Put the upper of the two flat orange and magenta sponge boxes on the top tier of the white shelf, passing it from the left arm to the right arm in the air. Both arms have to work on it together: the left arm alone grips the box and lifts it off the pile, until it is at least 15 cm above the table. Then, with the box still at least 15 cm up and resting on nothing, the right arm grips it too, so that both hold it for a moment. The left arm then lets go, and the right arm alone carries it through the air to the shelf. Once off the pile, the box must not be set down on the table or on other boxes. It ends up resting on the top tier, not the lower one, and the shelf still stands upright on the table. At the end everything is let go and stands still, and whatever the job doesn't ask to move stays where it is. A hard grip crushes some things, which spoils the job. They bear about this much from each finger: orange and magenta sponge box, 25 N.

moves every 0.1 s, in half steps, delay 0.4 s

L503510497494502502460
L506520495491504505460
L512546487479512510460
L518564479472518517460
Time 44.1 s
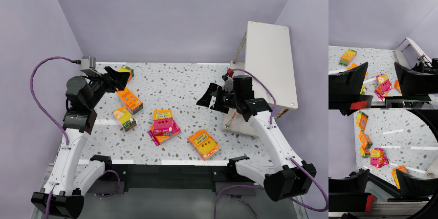C559 R543681367447562558580559510087 L455643378541499591580453464087

L529594467456528523462
L540616457446536526477
L546628449439542527500
L551630443439546527500
L550628438437546525500
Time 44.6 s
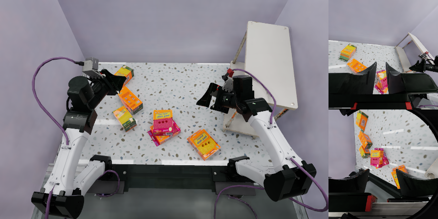C559 R543681367447562558580559510087 L455650377543510590581452467019

L547626435439546524500
L543618436439548524500
L541610438440552523500
L539606442440554523500
L538602443442556522500
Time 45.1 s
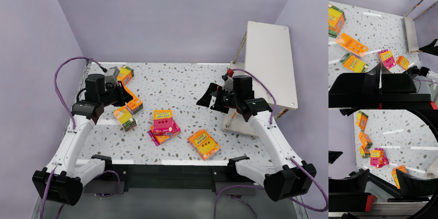C559 R543681367447562558580559510087 L462678371554553565582451471004

L533582447448554516500
L529564454454550511500
L522536465469538504500
L520516472477530498500
L516496478488520495500
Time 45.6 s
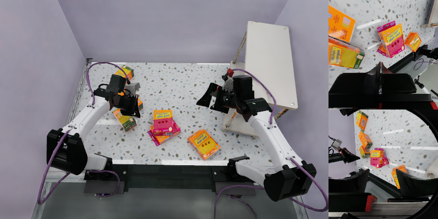C559 R543681367447562558580559510087 L468704362553582520583453470004

L516484488493514492500
L515480492498510491500
L513478494498508491500
L513480494498508491500
L513480494498506491500
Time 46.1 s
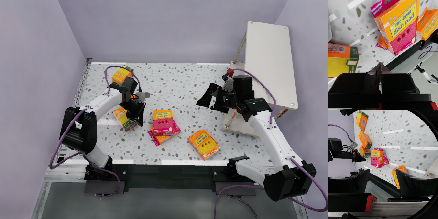C559 R543681367447562558580559510087 L470714357548588495581453465004

L514482495498506491500
L509490495498504494500
L505494496
hold
hold
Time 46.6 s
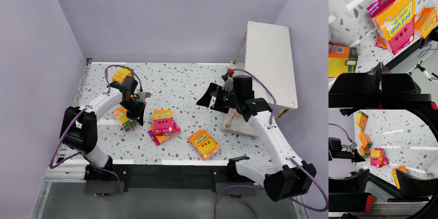C559 R543681367447562558580559510087 L471713357550587493579452462004

hold
hold
hold
L504506502497500503500
L510510502494502502500
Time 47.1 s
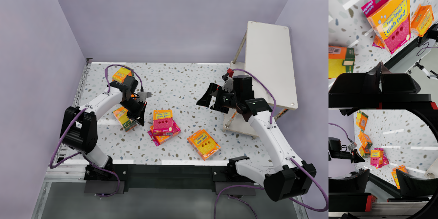C559 R543681367447562558580559510087 L472712356551585491577450462004

L521524500484506506500
L531534496478510508500
L536544493475512511500
L536550490477512510500
L536536490486510505500
L537520494493510501500
L543504500500510497500
L549496505505512496500
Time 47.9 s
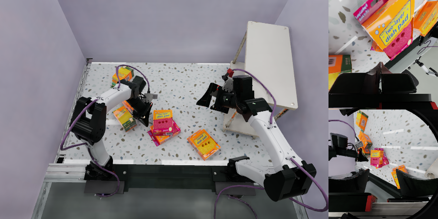C559 R543681367447562558580559510087 L478718358547586480577449461004

L548498503505512496500
L548500500503512497500
L547502499502512499500
L547502499502512499500
L540502497502510499500
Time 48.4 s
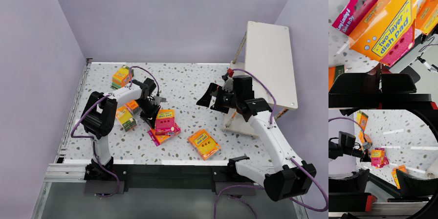C559 R543681367447562558580559510087 L485721357544586473573448455004

L530502495502506499500
L510496496505500496500
L496490501510496494500
L478464506521490487500
L466438506531486481500
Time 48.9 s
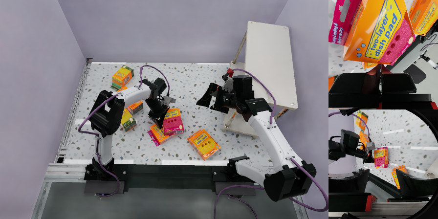C559 R543681367447562558580559510087 L495721357543586471568448447004

L456392528525484480540
L452362560515480484540
L444374594493478482540
L435394605477478480540
L461448601458484465540
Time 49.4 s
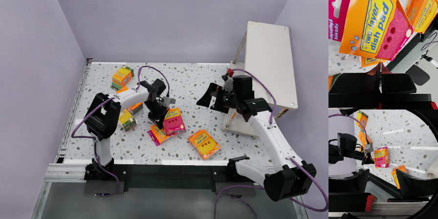C559 R543681367447562558580559510087 L493717355547585477565449444009

L494488590447490448526
L534514582448496431505
L556520579452496420500
L555512569463494421500
L547504566471490424500
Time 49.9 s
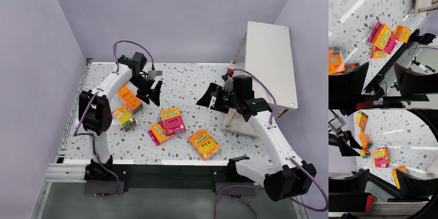C559 R543681367447562558580559510087 L485696379563576487564439454083

L531492547479490439500
L520484538486492451500
L510478526494494466500
L502476517499496477500
L497478508498496486500
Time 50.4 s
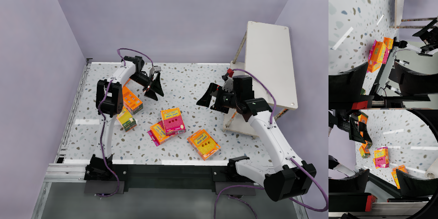C559 R543681367447562558580559510087 L493707395587541473536410477085

L492484507499496490500
L491490505496496493500
L491492505498496494500
L493494504496496495500
L493496501
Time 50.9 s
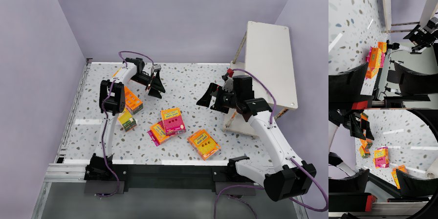C559 R543681367447562558580559510087 L496706398593527473522405480085

hold
L500502494
L500502494
L502502496
hold
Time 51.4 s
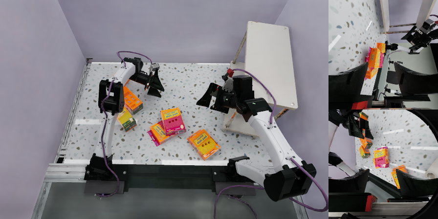C559 R543681367447562558580559510087 L495704399594524475519404481085

hold
hold
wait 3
L503506500
L504516499497502503500
L511542498491502502500
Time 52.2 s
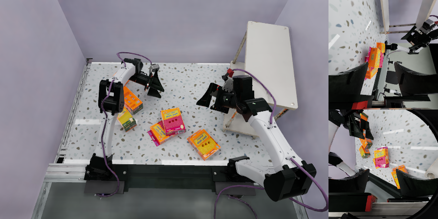C559 R543681367447562558580559510087 L495705399594523475519403482085

L517568498484504503500
L520594496478504506500
L525612492473504505500
L523592490477504504500
L520564493486504502500
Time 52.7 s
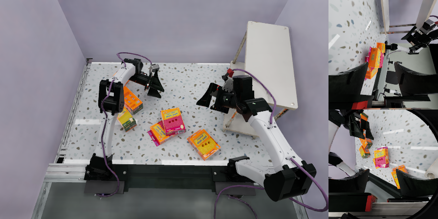C559 R543681367447562558580559510087 L495706399594523475519403483085

L513536497493502501500
L508522501
L507512502
L507512502
L506512500
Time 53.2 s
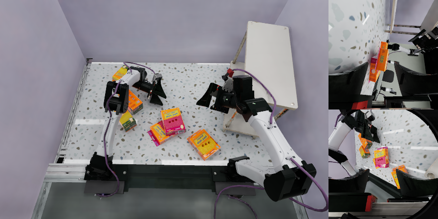C559 R543681367447562558580559510087 L498721397593523470522403495085

L506510500
L506508500
L504504502
hold
L500496503
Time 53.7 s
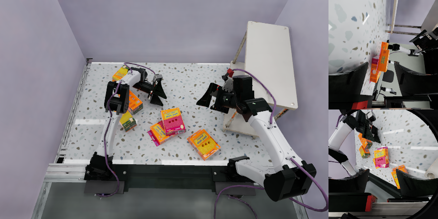C559 R543681367447562558580559510087 L498722397593523470523403496085

hold
hold
hold
hold
L505498496
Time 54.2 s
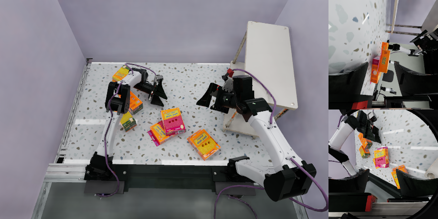C559 R543681367447562558580559510087 L499723398593522470522403496085

L511500491500502500500
L526500478500508500500
L538500464500512500500
L554498450497518500500
L562498440497520500500
L559498440497520500500
L554500443498518501500
L543500452498516501500
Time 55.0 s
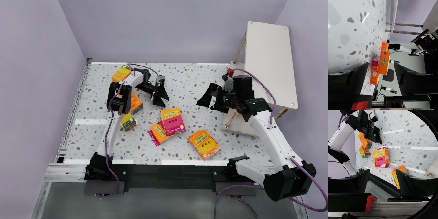C559 R543681367447562558580559510087 L503723395592522467522403495085

L536502456498514501500
L526502466498510501493
L519502473500508500493
L510502484500504500486
L503502492498502501486
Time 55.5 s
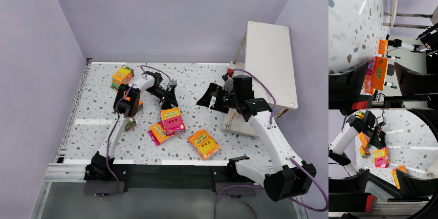C559 R543681367447562558580559510087 L514723385587522455521402493085

L499500496498502501486
L497500497498500501486
L497496497498500501486
L498494494500502500486
R490498495502496499500 L499488496500502500486
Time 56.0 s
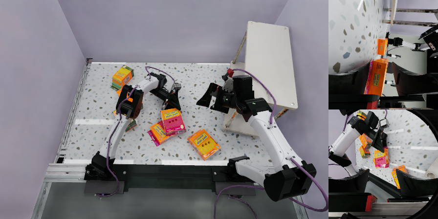C559 R543681367447562558580559510087 L518723381585522451521402492068

R484498490502492499500 L499484496500502500486
R471492485512480495500 L497476500500500500486
R463486482523470493500 L496470501501500502486
R467474486543460486500 L491446505500498503486
R472460492562452483500 L486420512500496506486
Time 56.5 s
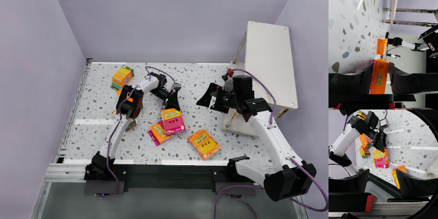C559 R543681367447562557580559510087 L518722381584522451521403493045

R480444504579448479500 L480384523499488511493
R482432510588446476500 L473356526496482520493
R482426516593448472500 L462330536494470527493
R480424517596448470500 L453314544494462532490
R480420517599452467500 L452320545492452536490
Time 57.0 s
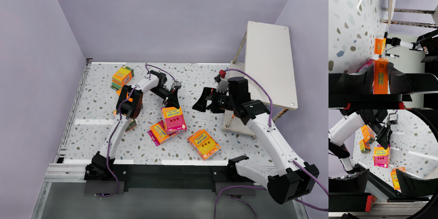C559 R538680363440558556579551533087 L518718382584522451522403494037

R480416517600454469500 L453338544486444539490
R480410520601458467500 L456360544480436538490
R481404524603462466500 L460376545478430538490
R481400527603466466500 L461384550477424531490
R480396528604470465500 L461386555477420525490
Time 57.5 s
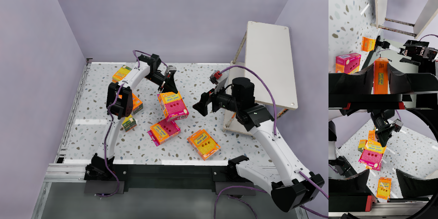C559 R535670364431539561570513571087 L513689387589529464533406505037

R480390528603476466500 L459390554479420518490
R480386528604478467500 L459390557481420511490
R483392526594484471500 L462406551484426506490
R486398523585488476500 L464418547487434501490
R488414516566492482500 L470440542493446501490
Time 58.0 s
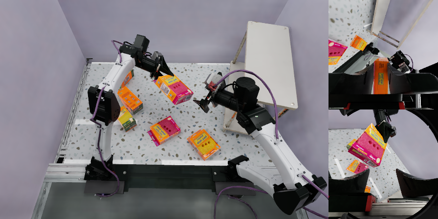C559 R533659368425522562551460576087 L507665392591541492541415531037

R489424509553492488500 L473452539497456500490
R491438502539494493500 L478468533504468502490
R493448498527496498500 L480480528507476502490
R495454497521496500500 L482484521510482502490
R495458497515496502500 L482482519513484502490
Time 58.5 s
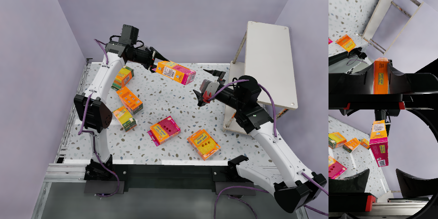C559 R532648374422508562535424554087 L503650396589544516529421554037

R495460497515496502500 L480480517514486504490
R496460495514498504500 L482478516514486504490
R496464495511498504500 L482478513514488504490
R496472495508498503500 L489484509511492501490
R497484497 L495494507506496500490
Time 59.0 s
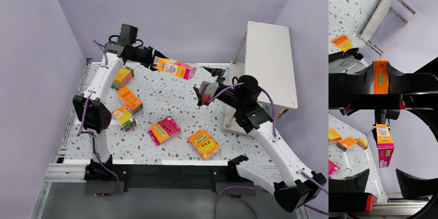C559 R531646374421505561532418548087 L503650398587544520525423559037

L501506504
L502512506
R500504500 L503512503
R500504500 L503510503
R500504500 L503510503
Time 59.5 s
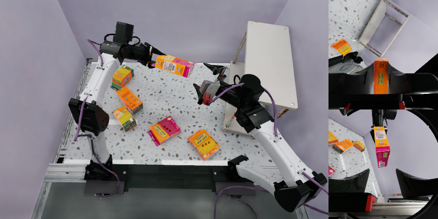C559 R530641374420500560533416543087 L500645399586543528523419554037

R500504500 L503510503
R500504500 L503510503
R500504500 L503510503
R500504500 L501510502
R500504500 L501508502
R500504500
R500504500
hold
R501504502
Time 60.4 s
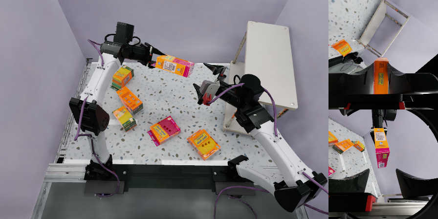C559 R530641374420500560533416543087 L500646400585544528523419555037

R501504502
R501504502
R501504502
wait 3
R498500507500498497500 L500498497500500500506
R496498514500494497500
R483496526499490496500
R471492533502486496500
R458492534502486496500
R451494532500486497500
R447490528500488497500
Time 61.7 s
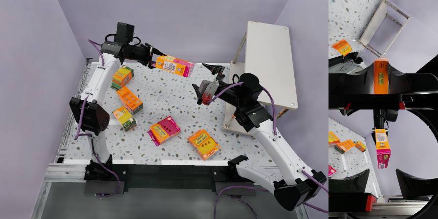C559 R529642375419502558531417546087 L500647400585544528523420555037

R443486523502488499500
R452484515504490499495
R464490510504492499495
R480488504506496500491
R490484501507498502491
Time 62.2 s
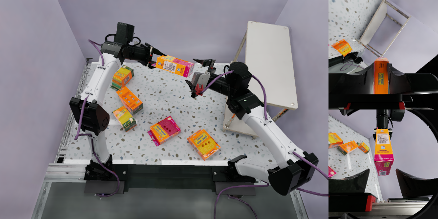C559 R521644382415507552525418552087 L500647400585544528523420555037

R493482498507498502491
R496480498508498501491
R496480498508498501491
R496482498507498502491
R496488498506498500491
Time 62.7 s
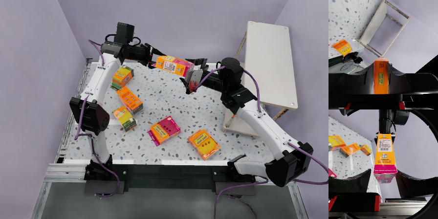C559 R516645384413509549522419555075 L500647400585544528523420555037

R496492498504498502491
R497492500504500502491
R498494501503500500491
R500496500503500500491
R501500502500500500491
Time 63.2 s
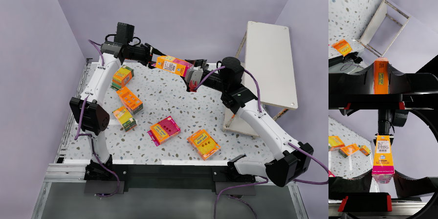C559 R516643384413508548522418553060 L500647400585544528523420555037

R501500502500500500491
R501502502500500500491
R501500502500502500491
R504498502500502500491
R504498502501502502491
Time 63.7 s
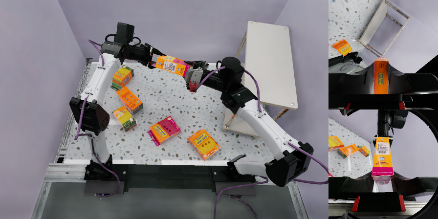C559 R515642384412507548522417552045 L500647400585544528523420556037

R504496502501502502491
R504496502501502502495
R504496502501502502495
R504496502501502502495
R504498502501502502506
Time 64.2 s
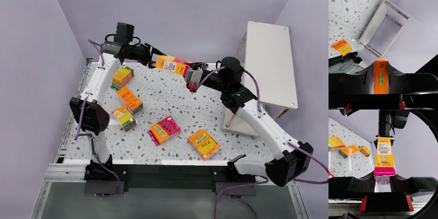C559 R515643384412507547521418553037 L500647400585544528522420556037

R501496502
hold
L499500498500500500540
L499500498500500500540
L500502500500500500540
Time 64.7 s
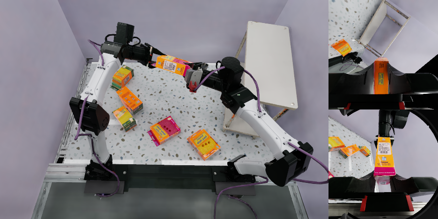C559 R515643384412507547521418553037 L500647400585544528522420556037

R502508499 L501502502500500500513
R500512497 L503502503497500500509
R500512497495500497500
R499512496495500497500
R500512497 L501500504
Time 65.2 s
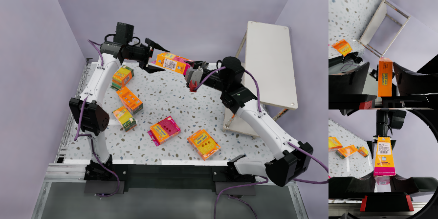C559 R515641384412505548523417550037 L500647400585544528523420555081

R500512497 L501500504
R500508497 L491494502
R500506497 L483490499
R506502500496504501500 L457476490
R510498502494508502500 L432462483
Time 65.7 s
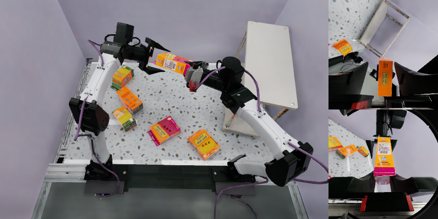C559 R515641384413505548523417551037 L500647399585544528523420555086

R524494509487520506500 L412450476
R535490512481530511500 L407442467
R557484519473546518500 L429448461504506499500
R572476522469558525500 L449460460503508497500
R589468526467568529500 L475482469499508498500
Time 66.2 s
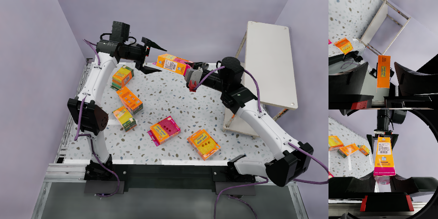C559 R516643384414508550523418553037 L494645399585545528523421557086

R600460527469574535500 L489496478496506498500
R609462527473576536500 L494496487
R617466528475578538500 L495492491
R624468530479580540500 L495492494
R634466532485582540500 L495492494
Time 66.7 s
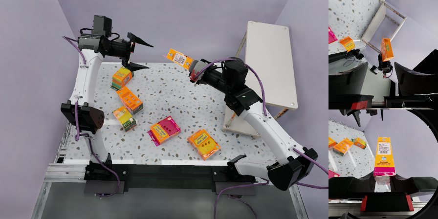C559 R527642388431512571545430556037 L483638395585545529523420556086

R640466532490582540500 L496492495
R640468532493582541500 L497492497
R637468529497580540500 L497494497
R633470530500580540500 L499494498
R633476528503580537500 L499494498
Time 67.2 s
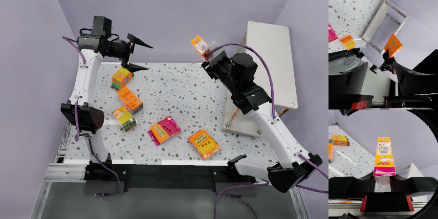C559 R545638393466513593578449536037 L482638394585545528523421556086

R633476525506580537500 L499494498
R633476522510580536500
R633474519515580535500
R634478516518580532500
R632482512521580530500
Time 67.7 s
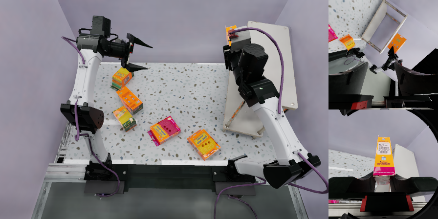C559 R569632398509513599594467495037 L482637394586544528523420556086

R624492506522576526500
R615502501521572521500
R578522498519550515500
R548536500516532510500
R523536502512516505500
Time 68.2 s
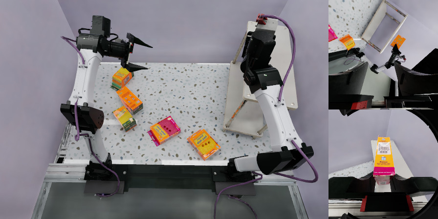C559 R594629403551512585585486450037 L482637394586544528523420556086

R513536502510510502500
R511508501513508502500
R511490498514506504500
R509488498510506502500
R509492498508504501500
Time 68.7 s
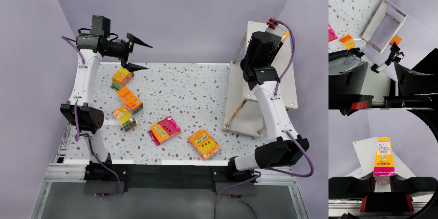C559 R605637403570513571572492431037 L482637394586544528523420556086

R509492498508504501500
R509492498507504502500
R509494498506504500500
R507496499
R504496499
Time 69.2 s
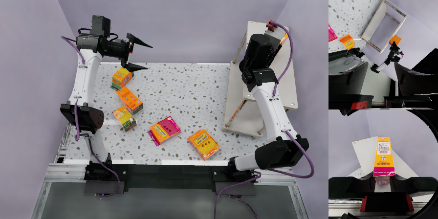C559 R605637403570511570571495430037 L482637394586544528523420556086

hold
hold
R500504500
R498504501
hold
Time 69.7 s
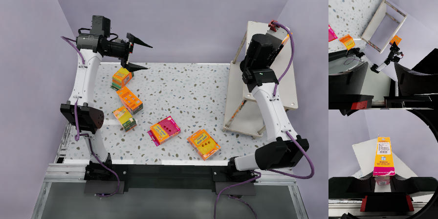C559 R606636403572509569570497428037 L482637394586544528523420556086

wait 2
R500508500
R500514500
R498518501
R498516501
R498510501500500500540
R498510501497500500540
R500510503497500500540
R500508503497500500513
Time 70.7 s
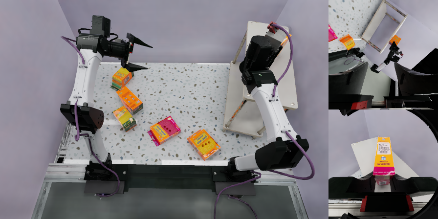C559 R606638403572509569570497428037 L482637394586544528523420556086

R500508503497500500508
R498508501
R498508501
R498506501
R498506501
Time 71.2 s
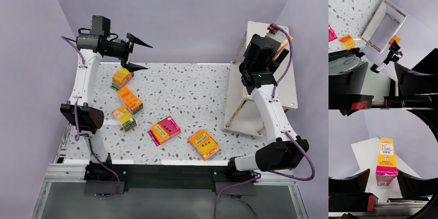C559 R606638403572509569569498428086 L482637394586544528523420556086

R498504501
R498504501
R498504501
R498504501
R490502495500496500500
R482500489500494500500
R461494470504486502500
R441480451510480502500
R427468434515474502500
R426462427518472503500
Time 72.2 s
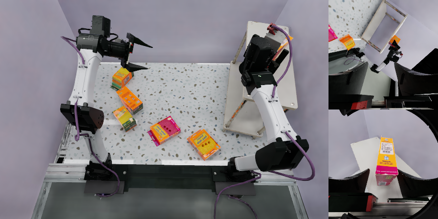C559 R606639403572509569569497428086 L482637394586544528523420556086

R444470442514478504500
R460480460510482502500
R477492483504490502500
R486506496500494500500
R489506502
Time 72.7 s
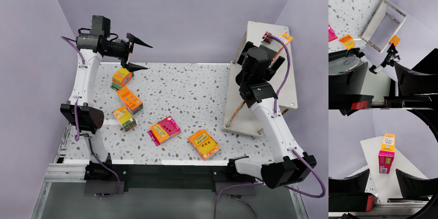C559 R596636393562506578578502438086 L482637394586544528523420556086

R490502501
R490498501
R490498501
R493498501
hold
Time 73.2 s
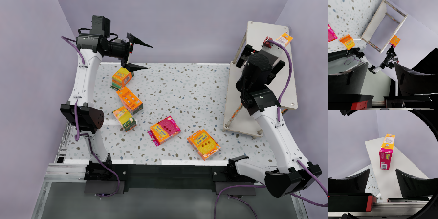C559 R593635389559504581581504441086 L482637394586544528523420556086

hold
hold
hold
hold
hold
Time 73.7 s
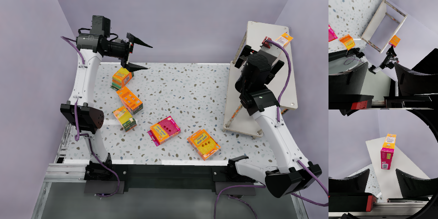C559 R592635389558504581581504442086 L482637394586544528523420556086

hold
hold
hold
hold
hold
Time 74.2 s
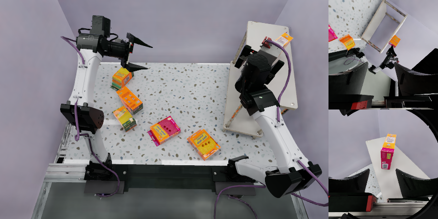C559 R592635389558504581581504442086 L482637394586544528523420556086

hold
hold
hold
hold
hold
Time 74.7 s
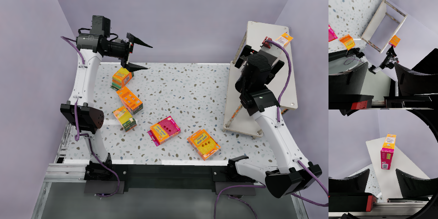C559 R592635389558504581581504442086 L482637394586544528523420556086

done
